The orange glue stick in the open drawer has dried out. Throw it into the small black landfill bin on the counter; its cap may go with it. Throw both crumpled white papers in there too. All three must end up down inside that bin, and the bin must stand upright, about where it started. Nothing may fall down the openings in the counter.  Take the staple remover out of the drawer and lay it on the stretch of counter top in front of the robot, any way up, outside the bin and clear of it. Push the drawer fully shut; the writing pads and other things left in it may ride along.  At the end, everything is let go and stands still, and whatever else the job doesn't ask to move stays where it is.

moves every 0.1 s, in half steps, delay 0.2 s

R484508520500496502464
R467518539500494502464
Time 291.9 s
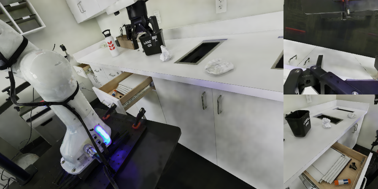C530 R490531395491598485420502560088e407427334

R451526561501490504468
R442532575501490504478
R441536582500490502487
R456528564
R458528562500496502500
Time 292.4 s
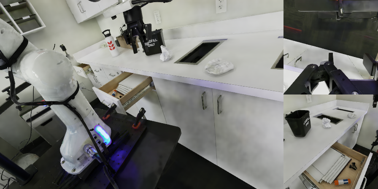C530 R481536405490598483415501553052e409427336

R454528565503496504500
R448532574503494504500
R458528562
R456528564500496502500
R453530569503494504500
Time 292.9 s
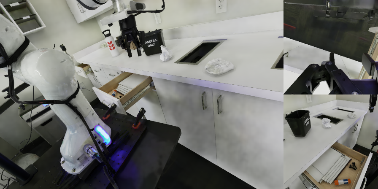C530 R473540415489598483413499549052e411426340

R448530576503494504500
R459524566
R457524568500496502500
R456524574501494504500
R450528584501492504500
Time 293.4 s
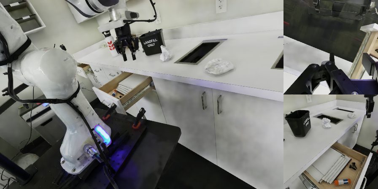C530 R464545425489598482410498544052e414426346

R460522572
R458526574501496504500
R457526576501496504500
R450528584501494504500
R460524572
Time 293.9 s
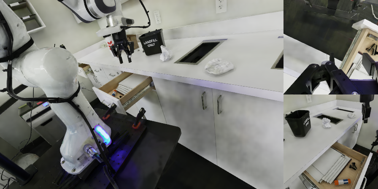C530 R456550435488598481407496538052e417426354

R456526574501496504500
R455528577501494504500
R448530584501494506500
R456524573501496504500
R455526577501496504500
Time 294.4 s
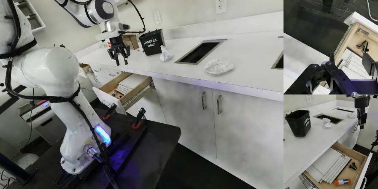C530 R447555446487597480405494531052e419427364

R453526579501494504500
R447530587501494504500
R454524575
R452528575501496504500
R451528580501496506500
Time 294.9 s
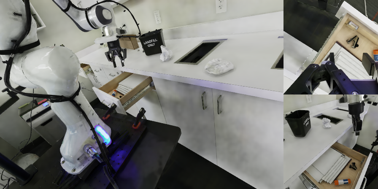C530 R437560459487597479403492525052e421430375

R445530587501494506500
R454524575501496506500
R452530575501496504500
R448534576501496504500
R443538581501494504500
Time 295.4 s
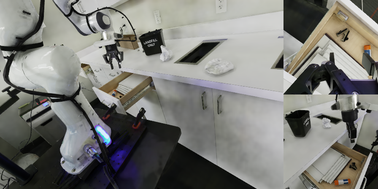C530 R430565468486597478402490519052e423434384

R453532569
R453540567501496504500
R450548565501496504500
R447554568501496504500
R455546558
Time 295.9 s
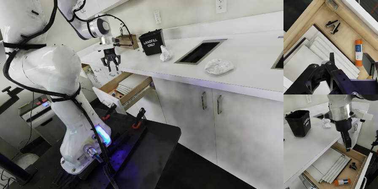C530 R420571478485596477402488514052e423440394

R455552556500498502500
R454560553502496502500
R450568553
R460556545
R461560541502498500500
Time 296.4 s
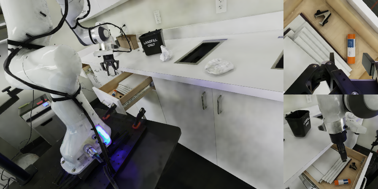C530 R411582485483596477402485510052e423447404

R467558536
R468556533502498498500
R472552530
R476544530
R481534526502500498500
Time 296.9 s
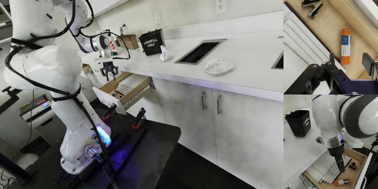C530 R404592489482596476402484508052e422454411

R485528526
R488522523
R490518522
R490518520502500498500
R490518520
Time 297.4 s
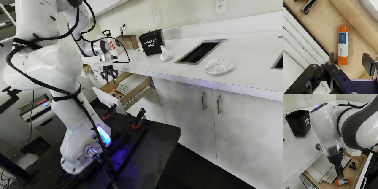C530 R401598490482595476402483507052e421459415

R490518519
R492514518
R495508517
R497504517
R499500516
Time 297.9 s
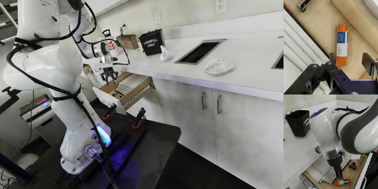C530 R400601491482595475402483507052e421460416

R499500515
R499500513
R497502507
R499502504
hold
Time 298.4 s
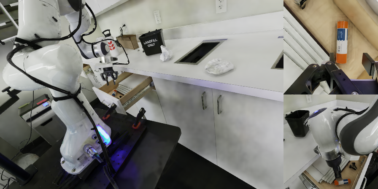C530 R399601493483596476401484507052e421461417

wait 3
R498520490
R495542485498502502500
R491564477
R486578472498504502500
R484578471
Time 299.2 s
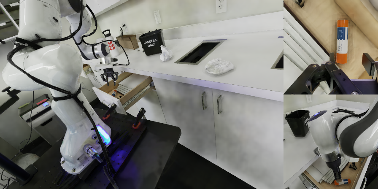C530 R399607492483596476402484508052e421464419

R484572473
R487554476
R490538482
R493526485
R496520489
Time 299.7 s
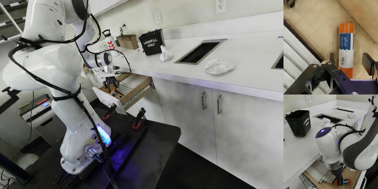C530 R396619488482595476402483509052e421470422

R498512490
R498506492
R501502494
R501500494
R501498494
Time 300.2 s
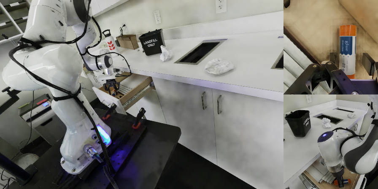C530 R396621487482595476402483509052e420472423

R501498494
R501498494500500500460
R501498494500500500460
R501498496498500500460
R501498494498500500461
R501498494498500500471
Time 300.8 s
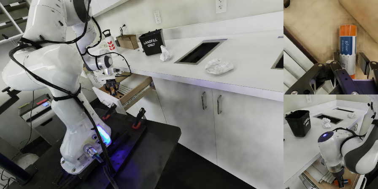C530 R396621487482595476402483509030e420472423

R501498496498500500474
R501498496498500500474
R501498496498500500474
R499498496
R499498496
R501498496
R501498496
R504476499
R507452505
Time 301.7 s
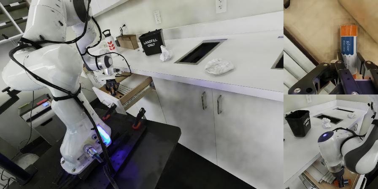C530 R396621487482595476402483510026e420471422

R511414516
R515378525
R518358529
R522350528
R521372522
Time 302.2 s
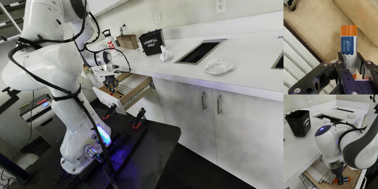C530 R397609489482595475402484509026e420466419

R518396517
R512438510
R507468505
R502488502
R500496502
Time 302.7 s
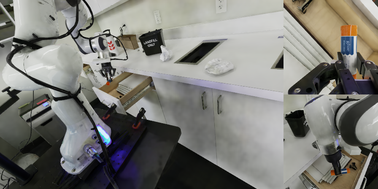C530 R400591492483595475402485509026e420457413

R501496504
R502494508
R502492508
R502494508
R500494508
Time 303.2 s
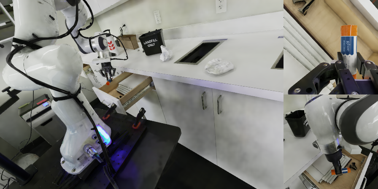C530 R400592492482595475402484510026e420456413

R499496506
R499498504
hold
hold
hold
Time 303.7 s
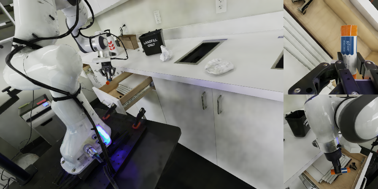C530 R400591492481595475402483510026e421456413

hold
R513480505504496497490
R527458511505494495490
R547422519508490490490
R566394521510486488490
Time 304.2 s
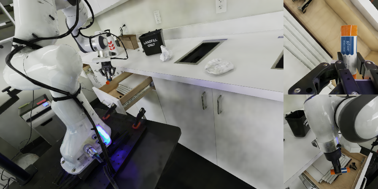C530 R400589494481595476402483508026e421455411

R583380528513482483490
R594376529513478483490
R601388536514478481490
R605400544514476481490
R599424545513478483490
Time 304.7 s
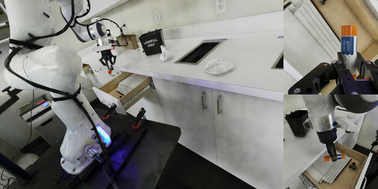C530 R414568500491598484401490496026e422448405

R591442544511480483490
R583454544511482485490
R558472531506486489490
R556472531508486488490
R561468536508484488490
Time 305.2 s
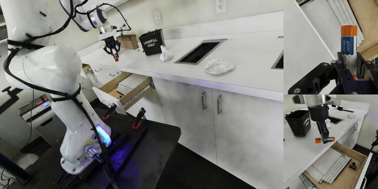C530 R431555508501600492401499484026e424445402

R573462544509484486490
R559470537508488488490
R559470539508488488490
R562470542508486488490
R571466548510482488490
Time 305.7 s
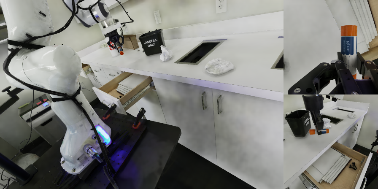C530 R441548514507600497403506477026e425445402

R558478541508486490490
R560478545510486490490
R564478552510486488490
R572472561513484485490
R556482554512486489490
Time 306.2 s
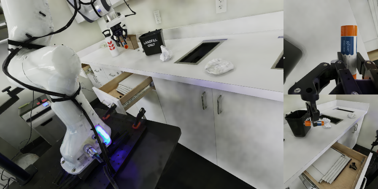C530 R452541519512599503406512469026e427446401

R561484557512486489490
R568486561514484487490
R580482569515482485490
R561490559512486487490
R566494560514484487490
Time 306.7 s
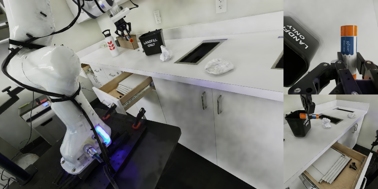C530 R463535526518598510410520462026e430447403

R571498565516482487490
R582498571517480484490
R565502558514484487490
R568504559514484487490
R571506565516482487490
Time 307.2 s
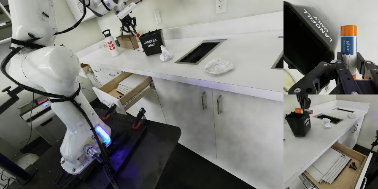C530 R476532533522596519415528456026e433451405

R582506571517478484490
R566508560514484487490
R570510561516484487490
R573508567515482485490
R580506571519478482490
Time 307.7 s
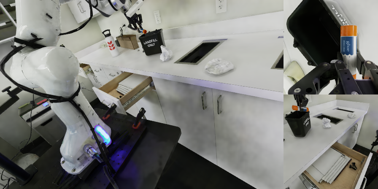C530 R488531539526593527421536450026e438455408

R562508561516482487490
R557526558514484487490
R546536556512486489490
R540540553512488489490
R528546547511490492490
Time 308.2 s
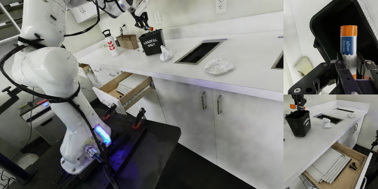C530 R500533546529589536429545446026e442461411

R518544539509494494490
R509540535507494496490
R505534532505496497490
R504524528505496497490
R501522526505496497490
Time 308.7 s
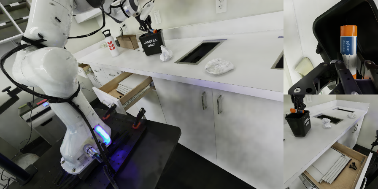C530 R504540549529588538431547445026e445467414

R501522524507496494490
R501524522507496494490
R501526522505496497490
R500524518505498497490
R500518518505498497514
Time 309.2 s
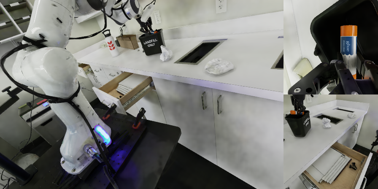C530 R504543550529588538432547444026e445469415

R500512518505498497514
R500508518505498497514
R500508518505498497507
R500508518505498497500
R499510516505498497500
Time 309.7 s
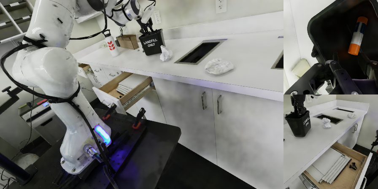C530 R504544550529587539432547444040e445470415

R499508513
R498504509
R499500504
hold
hold
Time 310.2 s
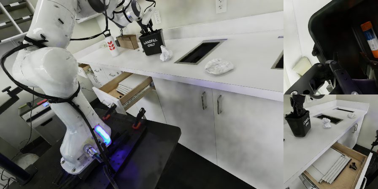C530 R504546552530586541433550444040e446471416

hold
hold
hold
hold
hold
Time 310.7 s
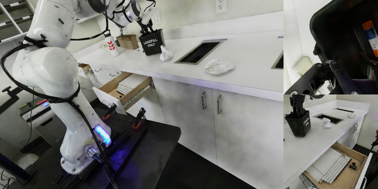C530 R504545552530586541433550445040e446471416

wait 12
R497476495
R496452493
R499430467499512504540
R502416442498524511540
R507434417497534515540
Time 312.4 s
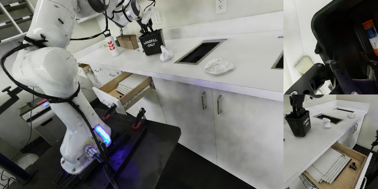C530 R504542552531586542432550446043e445469414

R513460397498542519535
R514486389499546523526
R513500385499548525517
R511504385499548527508
R507502386499548527500
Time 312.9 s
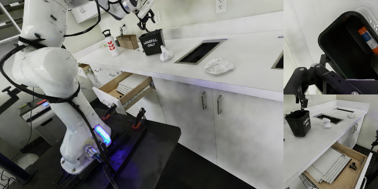C530 R508534539533588534417544466088e443459408

R505500389499546525500
R506498391499546525500
R504500391501548524500
R504502393501548526500
R503512395501548526500
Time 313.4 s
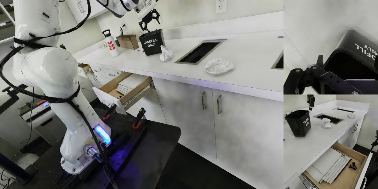C530 R513536522530592525406533493088e442451401

R504520399501548526500
R503534405503546524500
R501542414503544522500
R495534436502532518500
R493530448503528516500
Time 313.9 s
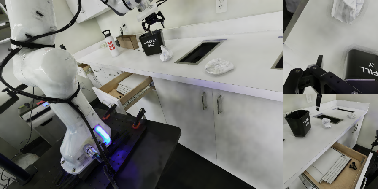C530 R516541505525595517405520523088e442446396

R494526460505524513500
R495522466505522513500
R496518470506518511500
R497514478506516509500
R498510482506512507500
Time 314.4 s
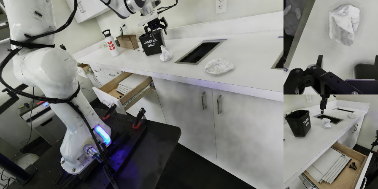C530 R516548497520597512408514538088e442445395

R497506486506510507500
R498504488508510507500
R500504488508510507500
R500506488508510507500
R500502492507506505500
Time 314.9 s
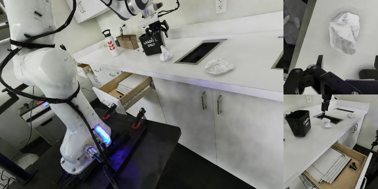C530 R516552494518598511411511544088e442445394

R499498496507504503500
R498494500507502503500
R496492503507502503500
R496490503507502503500
R496490503507500503500
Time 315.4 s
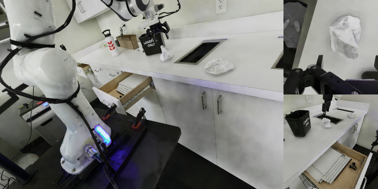C530 R517553493517598511412510547088e443445394

R498492500
R498494498
hold
hold
hold
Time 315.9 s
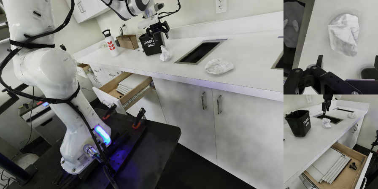C530 R517552493516598513413508548088e442444393

hold
hold
hold
hold
R504520501501496504500
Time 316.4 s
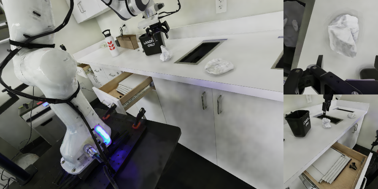C530 R516552493516598514412508547088e443444393

R506540501504490507500
R508562500504490507500
R513578501503490505500
R511586504501494504500
R508588509
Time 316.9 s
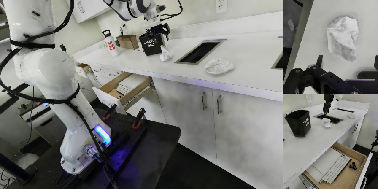C530 R516557491512598516410504543088e445446394

R506582511
R506578511
R506562509
R506550509
R508538509
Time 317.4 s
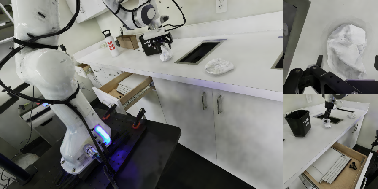C530 R517571491511598516409503541088e448450397

R506534509
R506526509
R506520509
R506514509500500500460
R506510509500500500460
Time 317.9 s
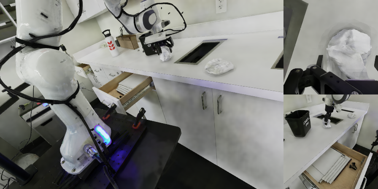C530 R517575491511598516409503541088e450453399

R506508509500500500460
R506506509500500500460
R506504509500500500460
R504502507500500500460
R503502504500500500460
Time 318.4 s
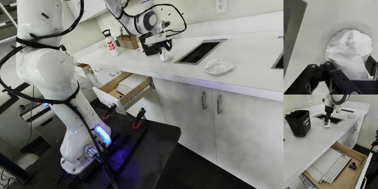C530 R517576492511598516409503541052e450453399

R500502500500500500460
R500502498500500500460
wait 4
R497476496
R496452493
R494410489
R490370484
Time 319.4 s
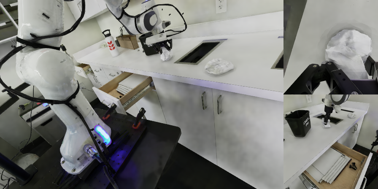C530 R518576493511598517409503541052e450453399

R485346477
R480334472
R479358470
R481384469
R484430471
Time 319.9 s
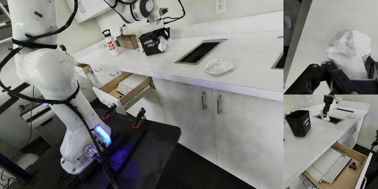C530 R518553493512598519409503541052e446446393

R486464474494500501490
R489486478494500501490
R489494478494500501490
R490492480
R492492479
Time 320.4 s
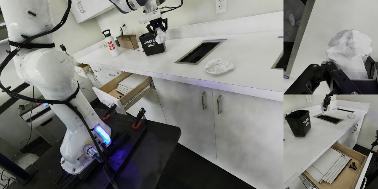C530 R517545492511598519409503541052e443442389

R492490481
R495490485
R497492486
R498494490
R499498494
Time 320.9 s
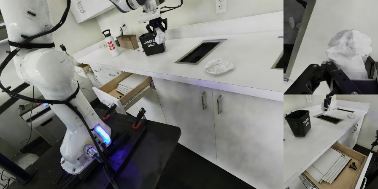C530 R516545490510598517409503541052e443441389

hold
hold
R501502504
R501502504
R501500506
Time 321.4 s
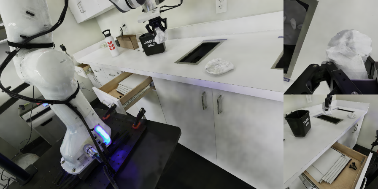C530 R516544489511598516409503541052e442440388

R501500506
R501502506
R503502504
R503502504
R503500504
R503500504
R503500504
R503500504
R503500504
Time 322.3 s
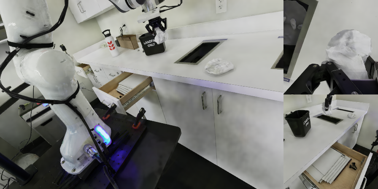C530 R516544489511598516409503541052e442440388

R497486523504500497490
R492472542507500494490
R483450575512498491490
R476434599516496489490
R475436603518496488490
R476444603518496488490
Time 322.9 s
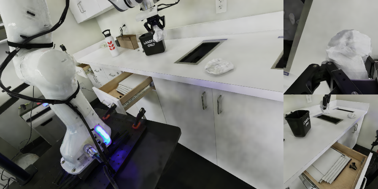C530 R512537499515597521409505541052e440441389

R479456596516496489490
R483470597516498489490
R484480601516498489490
R483488604516498490490
R481494606516496490490
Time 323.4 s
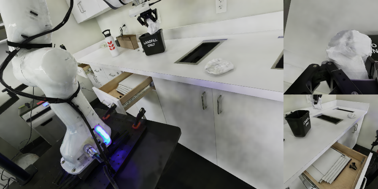C530 R507528514521593530408508539052e438442393

R482498608516496489490
R484500608518496488490
R484502608518496488490
R484504608518498488490
R487504605516498489490
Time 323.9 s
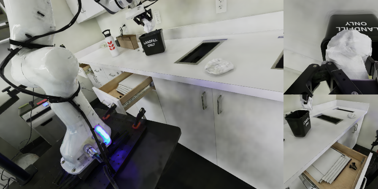C530 R501527531526588539408510538052e437447400

R491524596514498489490
R496544587512498491490
R505564564511500494490
R513572544507500496490
R518562529505500497490
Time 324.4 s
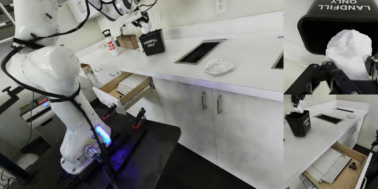C530 R496531546530584546408512537052e437455408

R518550519
R515536515
R513530514
R511524512
R510518510
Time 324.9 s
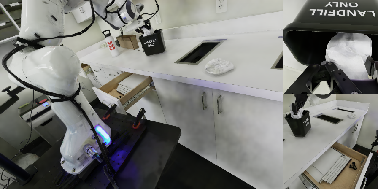C530 R497542549530583546408513537052e438461412

R508516511
R508516509
R508518509
R510520508
R510516508
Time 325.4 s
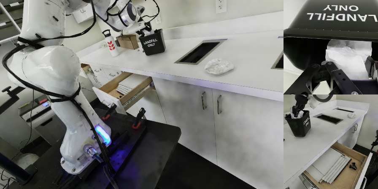C530 R497546549531583547408513537052e438462414

R510512508504500499536
R510506508504500499536
R510502508504500499536
R509502506502500500528
R509502506502500500519
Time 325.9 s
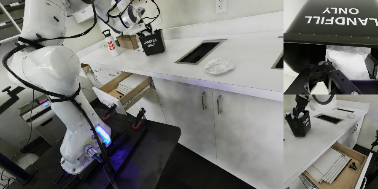C530 R498547549531583547408513537068e438463414

R508502507502500500510
R507502505
R505502503
hold
hold
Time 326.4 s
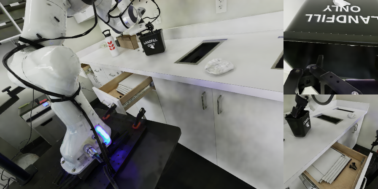C530 R498547550531582547408513537088e438464414

hold
hold
hold
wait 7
R497474495
R494448493
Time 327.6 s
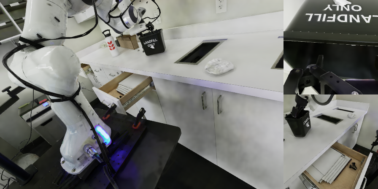C530 R499547550531582548408513538088e439463414

R505418466498504500500
R513400436495508503500
R525426405491512508500
R529458386490516510500
R529490375488516513500
R513508397490512510500
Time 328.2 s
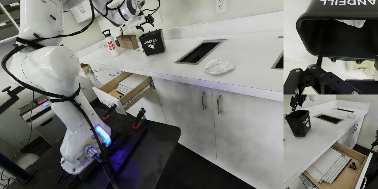C530 R504533545533582548410512542088e439457409

R512512399490512510500
R513508397492514510500
R520506390492516512500
R515502405494514509500
R517500403494514509500
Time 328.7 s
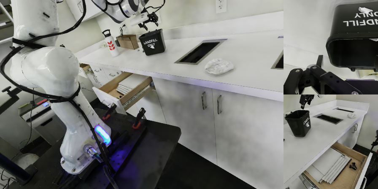C530 R511534530533585542413510548088e439450402

R518502400494516511500
R522502391494516511500
R515502407494514509500
R515502405494514509500
R514504401494514511500
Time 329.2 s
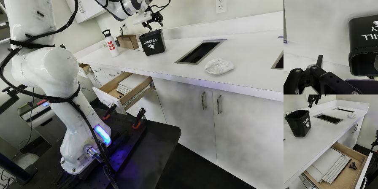C530 R518535516532587538417507555088e440445396

R518508392492516512500
R513506407492512510500
R513506403492512510500
R512506401492514512500
R516508392493516514500
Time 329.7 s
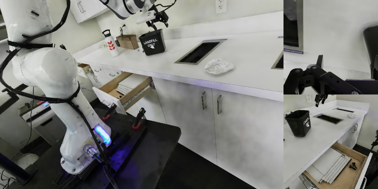C530 R524536503532589533422505562088e440442391

R509506408494512511500
R511506406494512511500
R510508402492510512500
R514510393492512512500
R510506410492510510500
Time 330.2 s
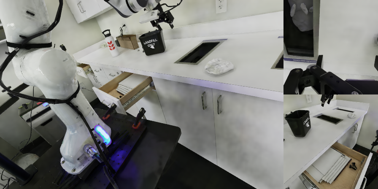C530 R530538490531591529428503569088e441439386

R509506408492510510500
R509506406492510512500
R513508397493512514500
R508504412494510511500
R510504410494510511500
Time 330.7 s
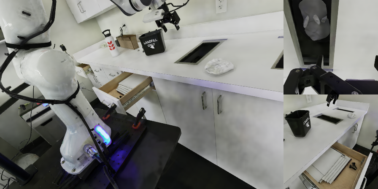C530 R536540475529593523434502575088e441437382

R509506408494510511500
R512508399495512513500
R507506415494510511500
R508506412494510511500
R508506411494510511500
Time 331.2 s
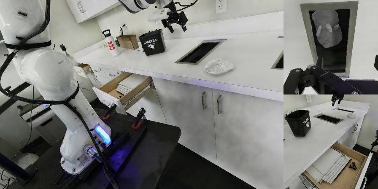C530 R542542461527594519440501580088e442436379

R512508401495512513500
R506504419496510511500
R507504417497510513500
R507506415497510513500
R511508404497512513500
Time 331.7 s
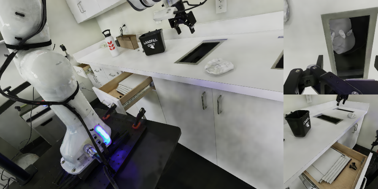C530 R548544448525596514447501585088e444436376

R506504419496508511500
R506506419497510513500
R507508417497510513500
R512510410497512513500
R507508427498508511500
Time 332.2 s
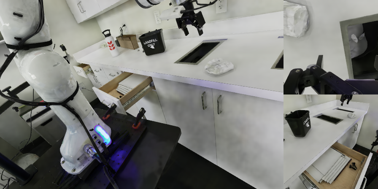C530 R554546434522597510454501589088e445436374

R511514426498508511500
R511524424499508513500
R517532417497510513500
R512530432496508511500
R515534436498506509500
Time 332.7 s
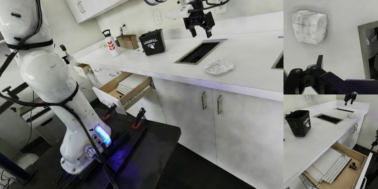C530 R559548420518598507460501592088e447436372

R513536444498506509500
R515536446498504509500
R516534450500504508500
R516528460499502506500
R514524469
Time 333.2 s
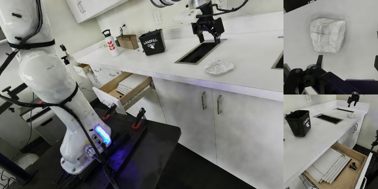C530 R562554409515599505465501594088e451437371

R514520477499502504500
R510516481
R510514481
R510514481
R510514481
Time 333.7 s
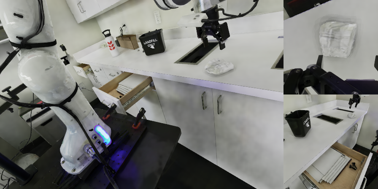C530 R563558405514599504466501594088e453439371

R510514481
R509510486
R508506490
R509504494
R507502496
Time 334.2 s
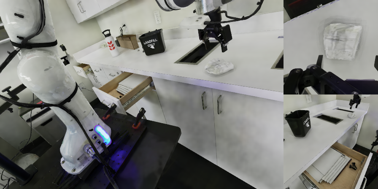C530 R564560402513599503466501594088e455440372

R507502496
R504502497
hold
hold
hold
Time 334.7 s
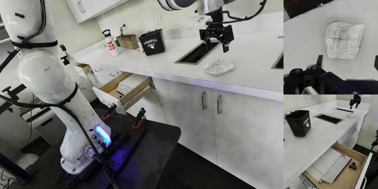C530 R565560401513599504466501594088e455440372

hold
R500522508498498498500
R503544514496494499500
R502568512494494499500
R502580510494494499500
R503582505
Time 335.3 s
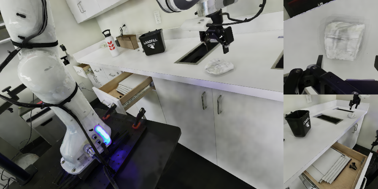C530 R565566403513599503464503593088e458443374

R503578505
R503560504
R503544504
R503532504
R503526504
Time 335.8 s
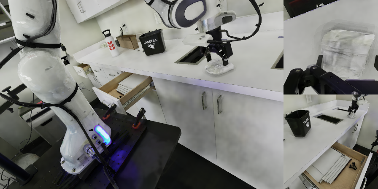C530 R565578403514599500463505593088e462447378

R503516504
R503508504
R503502504
hold
R500500502504500501460
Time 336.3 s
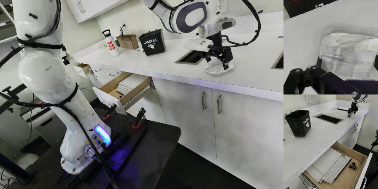C530 R566581403514599500463505593088e464449379

R498500502504500501460
R498500500502500502460
R498500500502500500460
R498498500500500500460
R496500501500500500460
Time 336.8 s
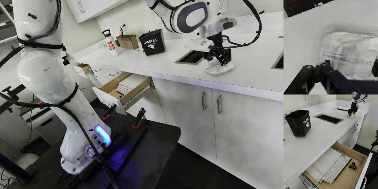C530 R566581403514599502463504593065e464449378

R496498501500500500460
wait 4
R496478499
R494458499
R491426498
R487402497
R480402492
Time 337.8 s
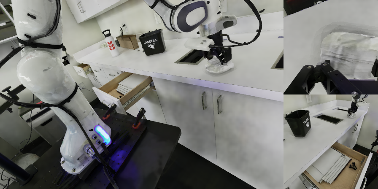C530 R567578404515599503463503593064e463448377

R475412489497502505490
R475444487495502505490
R475472487495504505490
R477492486493504506490
R481500488493504504490
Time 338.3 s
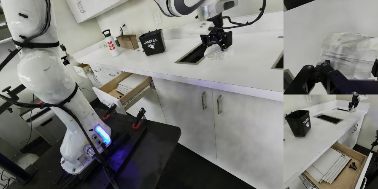C530 R567564405516599505461502592064e458442374

R483500487493504504490
R485498489495504503490
R488496492496504503490
R491494496
R495494497
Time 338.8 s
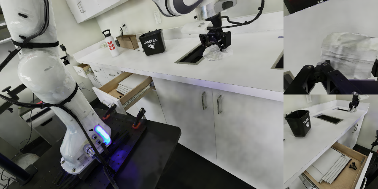C530 R565565403514599502462503592064e457442374

R498496498
hold
hold
hold
hold
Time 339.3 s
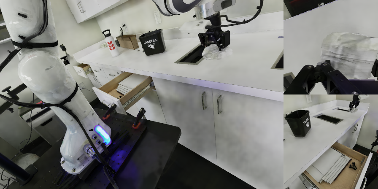C530 R564564403514599502463504593064e455441374

R484498520500496498490
R465496538502494498490
R444494557503490495490
R434490567505490493490
R431488572506488491490
R451490549506492491490
R453488549506492491490
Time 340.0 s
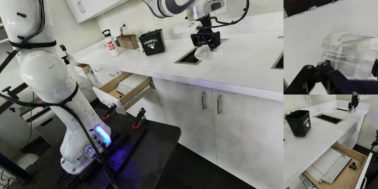C530 R555563412514599503458504590064e451439374

R453488549506490491490
R445486560506490491490
R457488550506492491490
R454486554506492491490
R453484557508490490490
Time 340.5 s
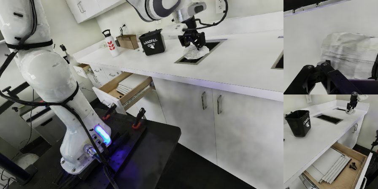C530 R545561422517598505452503588064e445435373

R446482566508488490490
R458486552506492491490
R456484554506492491490
R455482558506492491490
R449478568508490490490
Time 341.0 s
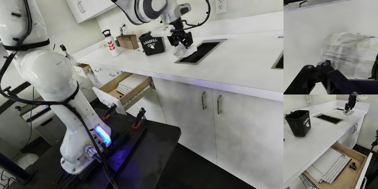C530 R535559432519598508447503585064e440433372

R460482555507492492490
R461480557509490492490
R462478561508490490490
R455476571508488490490
R465480558506492491490
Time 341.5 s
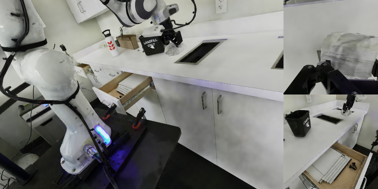C530 R526556442522597512442503581063e436432371

R469478566509490492490
R474476573508490490490
R474472583508488490490
R484476569507490492490
R496472578509490492490
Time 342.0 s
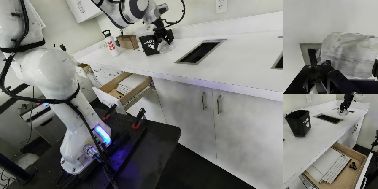C530 R517552455525596516436504577063e433431372

R505470585508488490490
R510466598508486490490
R513476583506488491490
R518480588506488491490
R526484595504488491490
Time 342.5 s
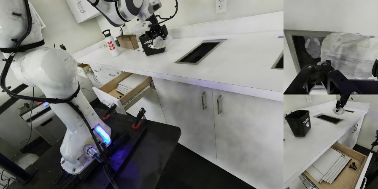C530 R514546466527594521431504573063e432431373

R528480606506486491490
R527488590505488493490
R527488592503486493490
R528486596503484493490
R528480606502480491490
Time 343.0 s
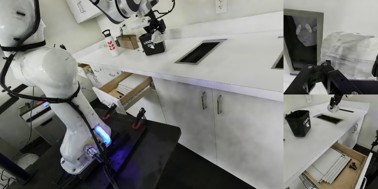C530 R516541480530592526427505568063e434433378

R524486587503484493490
R523486591501484494490
R524486595501482494490
R524480607503480493490
R523488589501484496490
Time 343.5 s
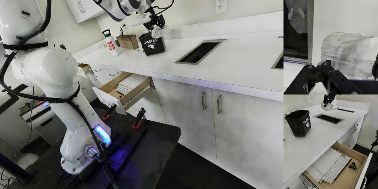C530 R517536493532590530423507563063e436436383

R517492592503484495490
R512492598503482495490
R509490611503480493490
R507496593503484495490
R502500596503484495490
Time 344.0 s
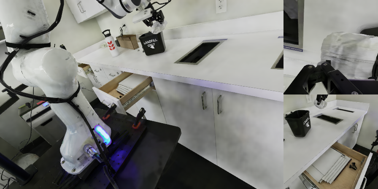C530 R518531507534587535418509557063e438440389

R496504599503482495490
R490502608503480493490
R494506589501484494490
R491508592503482493490
R487510595503482493490
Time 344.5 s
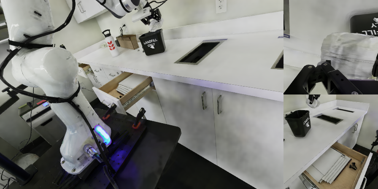C530 R515529521534585540414510550063e439445396

R483508604502480491490
R490510588503484493490
R488518590502484491490
R487526593502482491490
R490528588502482491490
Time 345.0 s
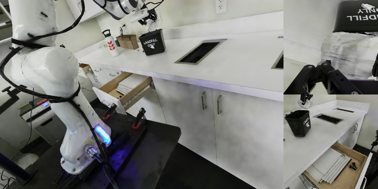C530 R510529534533583544411512544063e439450402

R495548577503486493490
R504562560503488495490
R512564547503490495490
R516560539503492495490
R515550534503494495490
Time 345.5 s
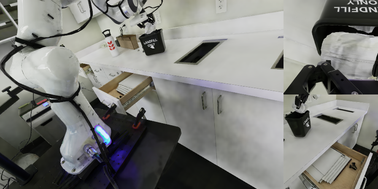C530 R506536543532583546409514539063e440457408

R517542531505494495490
R516536527505494497490
R515528525505494497490
R515526523505496497490
R515524521505496497490
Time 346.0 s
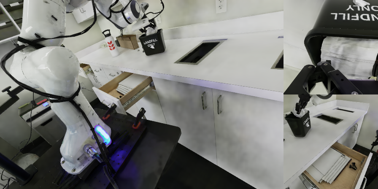C530 R506543545532583546409514538063e441461411

R515526521505496497490
R515528521505496497490
R515526521505496497490
R514520520505496497525
R514514520505496497525
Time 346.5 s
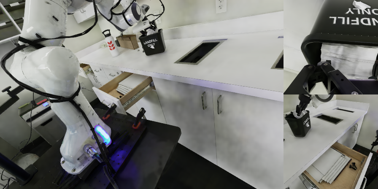C530 R506546545532583546409514538062e442462412

R514510520505496497525
R514508520505496497518
R514508520504496497509
R513510516
R511508512
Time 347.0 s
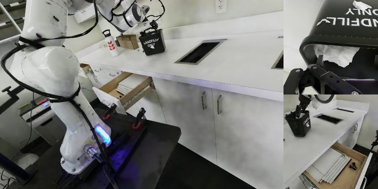C530 R507547546532582547408515538087e442464413

R508504509
R503500504
hold
R496496499
R494498499
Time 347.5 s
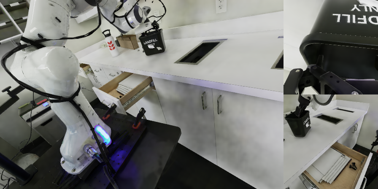C530 R509548548533581548408516536087e443466414

R493500497
R495500497
R497500496
R497500495
R499500494
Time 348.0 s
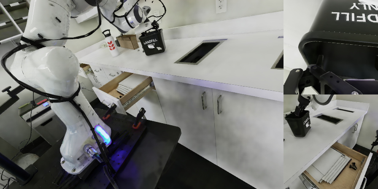C530 R508548548532581548408515536087e443466414

R499500494
R497500495
R497500495
R497500496
R497500495
R499500494
R499500494
R499500494
R499500496
R499498496
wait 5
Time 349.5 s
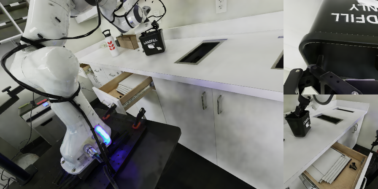C530 R508548548532582548408515536087e443465413

hold
R498474498
R497446496
R476416474496506503500
R454398454493510508500
R434424436488514511482
R421458425487520515482
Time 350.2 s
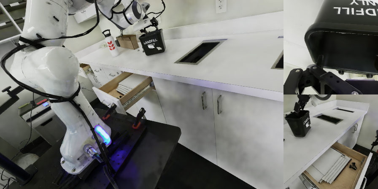C530 R507539546532582547408515537087e441461411

R418490419485522515485
R439506435488520513495
R446510436490522510500
R447508433488524511500
R440506429488526511500
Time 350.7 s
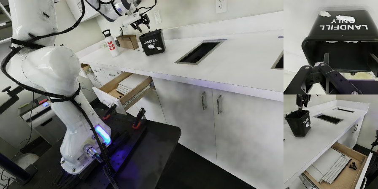C530 R493534534528589536410511542069e434449403

R451500443489522508500
R449504443491522508500
R449510439489522508500
R443518434490524510500
R454514448491522508500
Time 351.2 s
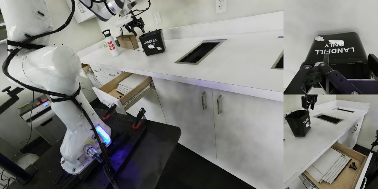C530 R482536523524594525414509550069e430443398

R455518450493522508500
R453524449493522508500
R447532444492524510500
R458526456493520508500
R456528456493520508500
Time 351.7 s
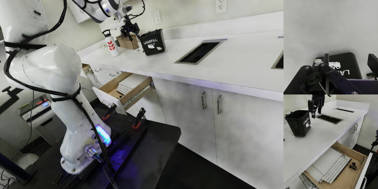C530 R471541511519597515418507557069e426439393

R454530454493522508500
R447536450491524508500
R457526460493520506500
R453528461493520508500
R452528457493522508500
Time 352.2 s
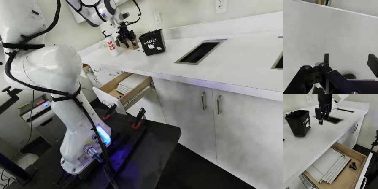C530 R461549501514599506422507563069e424437390

R447534452493524508500
R457526462495520505500
R453526463493520506500
R451528459493522508500
R446534454491524508500
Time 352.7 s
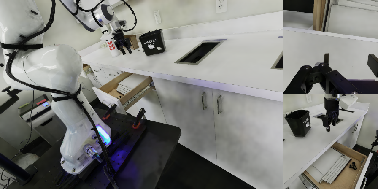C530 R451556491508600498427507568069e422436388

R458526466495520505500
R458528466493520506500
R456532464493522506500
R448538458491524506500
R459530468495522503500
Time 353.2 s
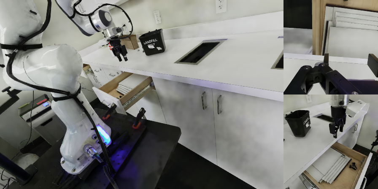C530 R442563482502600491432508573069e421435387

R459536470495520503500
R461542471495520505500
R459552470493522506500
R470546482496520503500
R473558489498520502500
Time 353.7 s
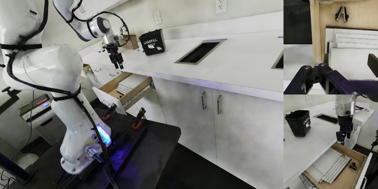C530 R432571472495598483437510577069e420435387

R473570496498520502500
R471584496498520502500
R480576504498518500500
R484580510500516498500
R489580515500516498500
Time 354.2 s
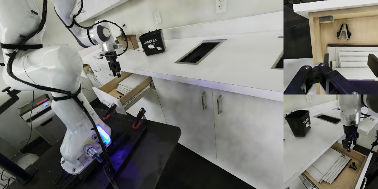C530 R425581464489597478441511580069e420437390

R489578517502516498500
R492574518502514498500
R496562519502514498500
R499554523504514497500
R501546526504512497500
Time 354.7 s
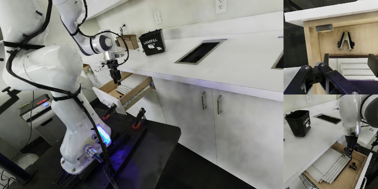C530 R422592460486596476444512582069e421441397

R504540528503512495500
R504536528503510495500
R504534530505510495500
R505534532505512495500
R505536532505512497500
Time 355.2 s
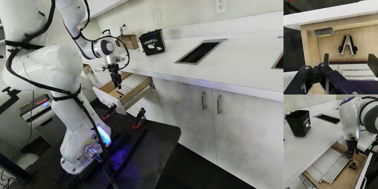C530 R421597459485596475445513582069e421443400

R507532531505512495500
R507526533505510495500
R509520533505510495500
R507518535505510495500
R507516535505510495500
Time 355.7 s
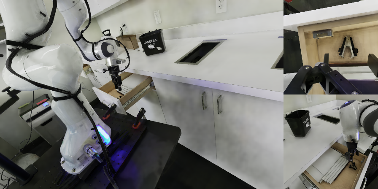C530 R421600458484595475446513583069e421445401

R509516535505510495500
R507516531504508497500
R504512522
R505508513
R503504505
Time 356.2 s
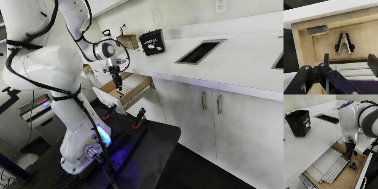C530 R421601462485596477449512585069e422446403

hold
R502496498
R502496498
R501496496
R501496496
R501496496
R501496496
R501496496
R499496496
R499496496
R499496496
R499496496
R499496496
R499496496
R499496496
R499498496
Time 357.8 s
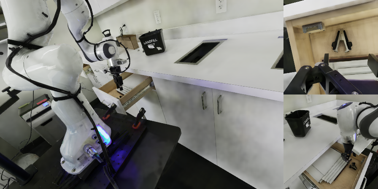C530 R422602463485596477450512586069e422447404

hold
hold
hold
hold
hold
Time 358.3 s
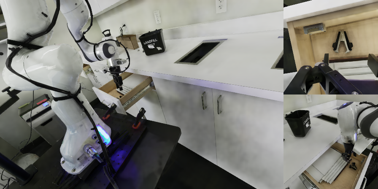C530 R421602462485596477449512585069e422447405

R499522496502496498500
R496542491501494496500
R493564487503494495500
R491582488503496495500
R490588490
R490588492
R493574497
R494560501
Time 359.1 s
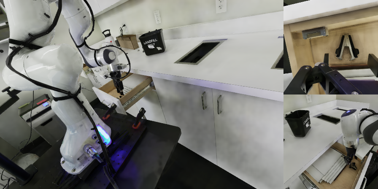C530 R420612459486597478448512585069e422451408

R497550507
R496544509
R499534513
R499528515
R499524516
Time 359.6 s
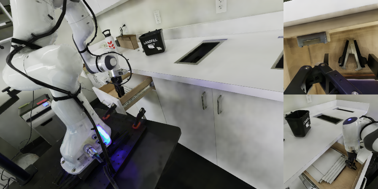C530 R419618456487597478448512585069e422455412

R499520516
R499520516
R500518512
R502514508500498498460
R503510504500500498460
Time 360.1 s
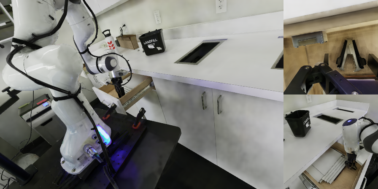C530 R418620458487597478448512585069e422456413

R504504501500500500460
R504498501500500500460
R502496500500500500460
R503498493500500500463
R500498492498500500472
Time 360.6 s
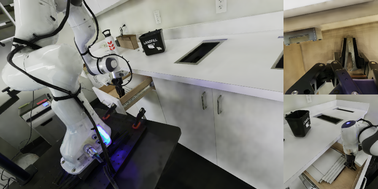C530 R419621460488597479447512584027e422458414

R500498490498500500473
R500498490498500500473
R500498490
R500498490
R500498490
R500498490
R503476495
R506452499
R509412506
R509372514
R508346519
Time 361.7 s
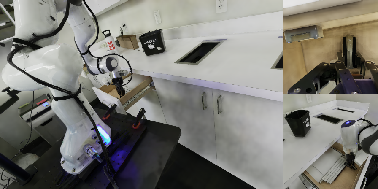C530 R420619460488597478448512584027e422455412

R508336517
R506356509
R507380503
R505422495
R502456491
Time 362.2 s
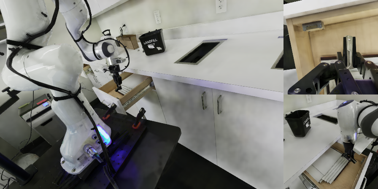C530 R422596465486597479448511584027e421445402

R502478489
R502486489
R503486493
R502484498
R502484498
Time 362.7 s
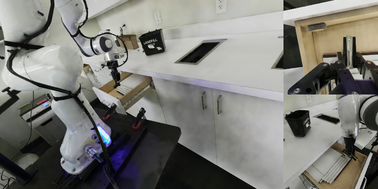C530 R422592464486597478447511584027e420442398

R500486500
R500490500
R500496498
hold
hold
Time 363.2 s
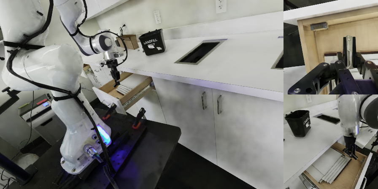C530 R422590464487597478447512584027e420441397

hold
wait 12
R511480506502496500490
R523458512502492500490
R546424517500486500490
R566394521500480502490
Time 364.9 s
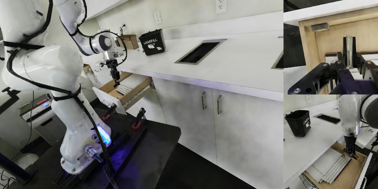C530 R423589464488597478447512584027e420440395

R593386526498474502490
R612390530499470504490
R614422529499470504490
R610452528497472505490
R601476526497472505490
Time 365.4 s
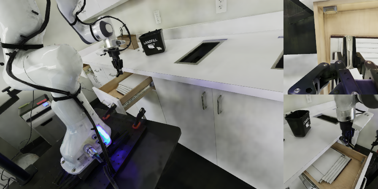C530 R438572470492597478437512577027e422437390

R596492529495472503490
R597502533495474503490
R598506537495474503490
R600508538495474505490
R602508538495474505490
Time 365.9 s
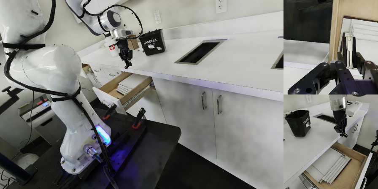C530 R457568474496597478426512566027e427439392

R604506538495474505490
R604506538495474505490
R604506538495474505490
R602506540495474505490
R598518537495476503490
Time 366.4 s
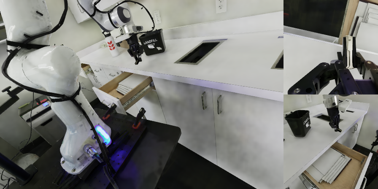C530 R473567479499597477419513557027e433444398

R587530535496478503490
R567532527497480505490
R547542521495484505490
R532544516497488505490
R523542512496490503490
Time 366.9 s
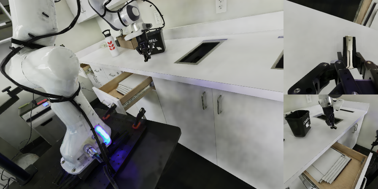C530 R487572484501597476413513548027e438451404

R520536510496492503490
R519530510498492502490
R517528511500494502490
R517526511500494502490
R516526509502494502490
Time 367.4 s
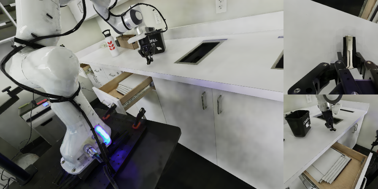C530 R488577484501597474413513547027e440455407

R517528511502494502490
R516526509502494502490
R516522509502494502490
R516516509502494502490
R516510509502494502540
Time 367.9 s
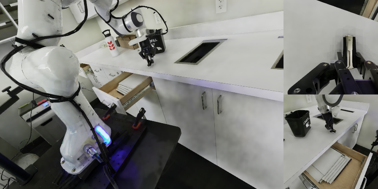C530 R488580484501597474413513547027e440456408

R514508509502494502540
R516508509502494502540
R514508507500496502536
R509506504500496502527
R503504504500498502518
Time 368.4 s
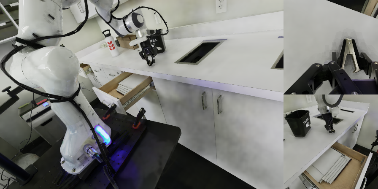C530 R490581485501597475412513545054e441457408

R498502502500500502509
R496500501
R494498501
R494498499
R494498499
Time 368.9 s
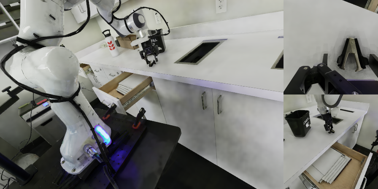C530 R490582486501597475411513544072e441458409

R494498499
R494498499
R496498499
R496498499
R498498498
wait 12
R498472498
R498444498
R487410488500490502500
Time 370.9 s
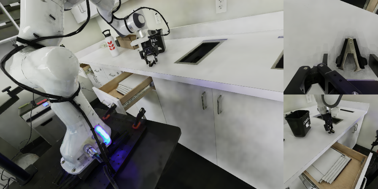C530 R490581486500597475412512545072e441457408

R477386478500482502500
R457410458501468504500
R442446437501456506500
R430484421501450504500
R429508413501446504500
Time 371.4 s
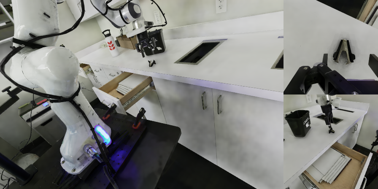C530 R485565484499597476407508535072e438450402

R449514433504458499500
R450514435506460499500
R448514435506458501500
R453512440506462499500
R447514440506462499460
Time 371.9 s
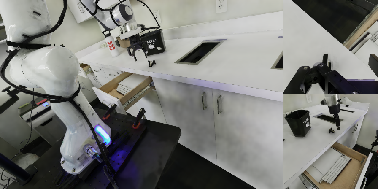C530 R473566472501597475400503509072e433441393

R442514437508462498460
R438516435508460500460
R433518432508460500460
R433518432508462500460
R431520433508462498460
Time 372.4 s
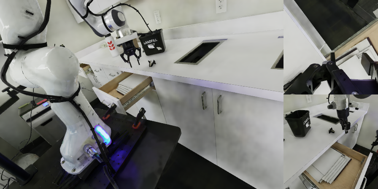C530 R461569462502597476401499487040e428435385

R450514447508470498469
R449514449508470498479
R446514448508468498489
R437518444508466500500
R450514455508472498500
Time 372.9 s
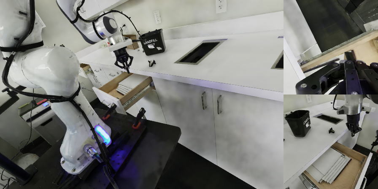C530 R448573450504597478405496468000e423431377

R447514454510470500500
R445514452510468500500
R436516446510466500500
R448512456508472500500
R444512455508472500500
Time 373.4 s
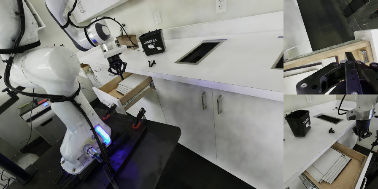C530 R438577442505598479412495454000e420429372

R442514455509470502500
R432516449509466504500
R444514458509472502500
R442514457511474504500
R438516456511472504500
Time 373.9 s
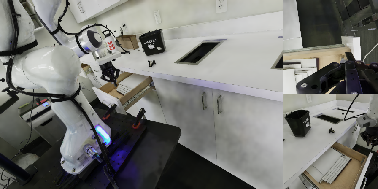C530 R427580432507598480421493439000e416428368

R430520449509468506500
R445514462509476504500
R450532467509478504500
R458546476509480504500
R468544482509484504500
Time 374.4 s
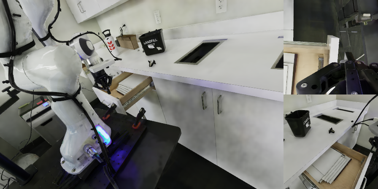C530 R417584424508598483431493428000e413427365

R478556490507488503500
R486560501505492503500
R491562506505496503500
R493558508
R497552513
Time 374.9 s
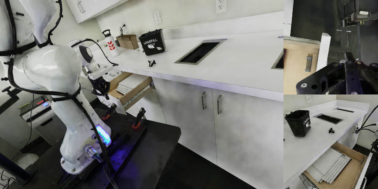C530 R413591420509599485438494422000e414428371

R497544517
R495538517
R493536518
R491534516
R489532515
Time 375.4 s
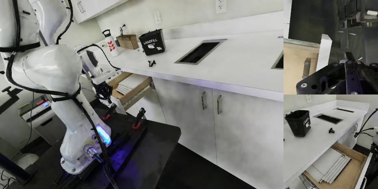C530 R415597420508599485438493422000e418432380

R489530515
R488524513
R488518513
R488514513
R488512513
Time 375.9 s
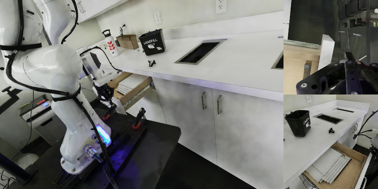C530 R415601421508598485438493422000e419434384

R488510513
R488510511
R489510508
R493508506
R496504503
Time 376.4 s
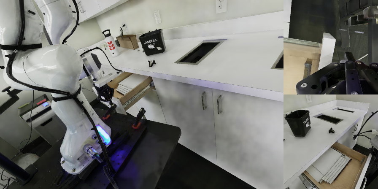C530 R413602422507599486437494422000e419434386

hold
hold
hold
hold
hold
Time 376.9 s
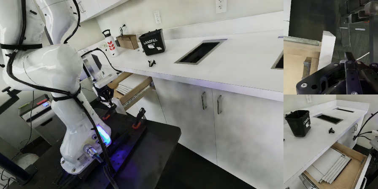C530 R413602422507599487437494422000e419435387

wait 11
R510498508
R519498514
R529498523
R536500527
R541502528498490498500
R540504526495482495500
R548504533492470491500
R556506545489460488500
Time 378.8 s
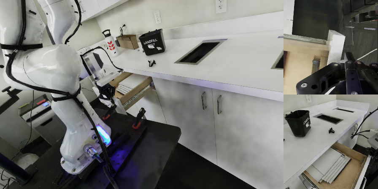C530 R416601426507599488438495421000e420435387

R565506556489452486500
R569508565489450484500
R572508573489448484500
R571508577486446482500
R572508579488446480500
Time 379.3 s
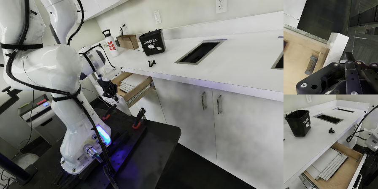C530 R424601431518598487461495408000e420436389

R572510579487448476500
R569512578490452471500
R569512576493454467500
R566514572494456462500
R566514570496460460500
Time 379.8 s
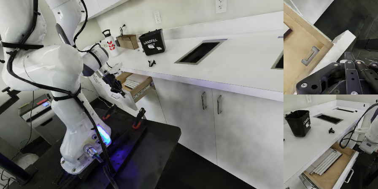C530 R435601442535593490490494401000e419439394

R564514571495464458500
R564514572495464456500
R569514576497466454500
R572516579497468454500
R577520586500474453500
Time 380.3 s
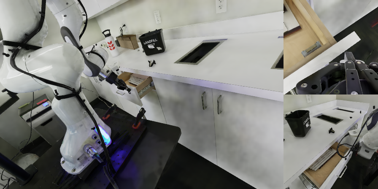C530 R445601450557582500514490401000e415444400

R582526591504478452500
R567524578504484462500
R567530578506486462500
R571532577508488461500
R558530563507490466500
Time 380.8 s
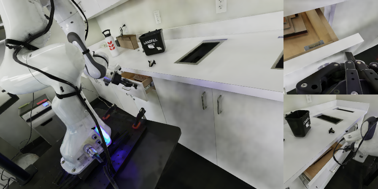C530 R457602461575566511525487404000e411451409

R560530563505490466500
R560530561506492468500
R554528552504492473500
R549526549503494477500
R546522544502496481500
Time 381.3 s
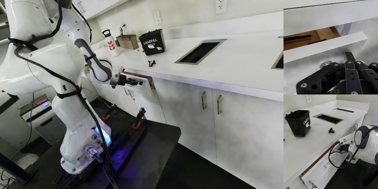C530 R466604471584551518529486405000e408460416

R536518533503498485500
R533516530501498487500
R530516526502498489500
R527516523500498492500
R522514518500500492500
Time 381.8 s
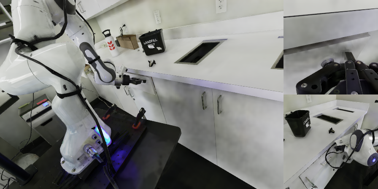C530 R471606476587546520529486405000e407466419

R522514518501500494500
R524514519499500494500
R527514521499500494500
R527514521
R524514519
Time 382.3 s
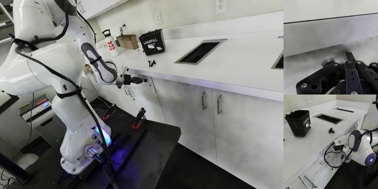C530 R473606478587545521529486405000e407467420

R522514516
R517514513
R517514511
R514514509
R514514507
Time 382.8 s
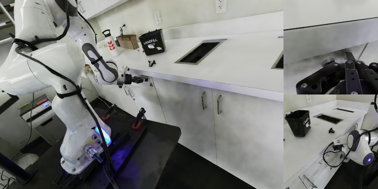C530 R474606479587544521529487405000e407468421

R514510507
R514506507
R514502507
R514500507
R514500507
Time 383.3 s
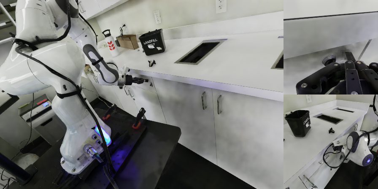C530 R474607479588544521530486406000e407470422

R514500507
R494500489
R473498471
R453492453
R431486433
R433484432
R422448418502502500540
R415416407502504502540
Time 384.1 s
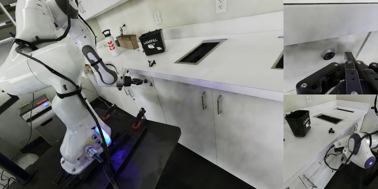C530 R470608476588543522531484406000e406468420

R417402405502506502540
R424400408503506504540
R445424422500506502540
R466448434500506502540
R480470443498506502540
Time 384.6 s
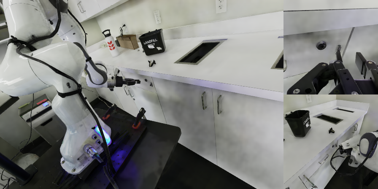C530 R458597469588542523531486406039e402460415

R485482450498506500539
R486486454498504500530
R485486458498504500521
R484486464498504500512
R487488476
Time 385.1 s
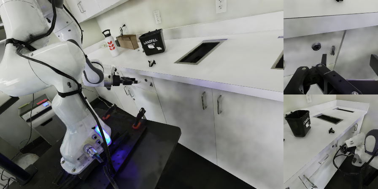C530 R457595465588542521530485406085e402455411

R492490489
R497496496
hold
R503504504
R503506504
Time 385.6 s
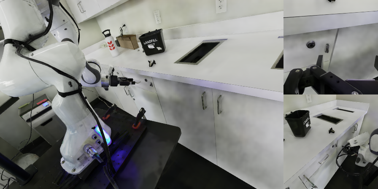C530 R455593462588542520529485405088e401453409

R503506504
R503506504
R503506504
R503506504
R503506504
R503506504
R503504504
R503504504
R503504504
R503502504
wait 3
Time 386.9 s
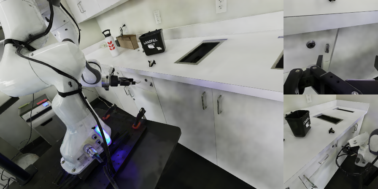C530 R456594462588542520529485405088e401453409

hold
hold
hold
hold
hold
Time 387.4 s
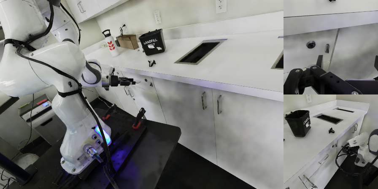C530 R456594462588542520529485405088e401453409

hold
hold
hold
hold
hold
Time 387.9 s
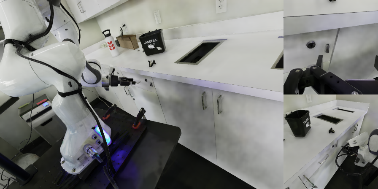C530 R456594462588542520529485405088e401453409

hold
hold
hold
hold
hold
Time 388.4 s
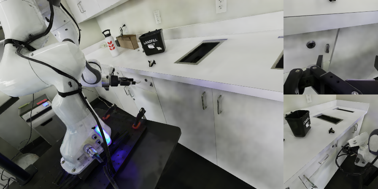C530 R456594462588542520529485405088e401453409

done
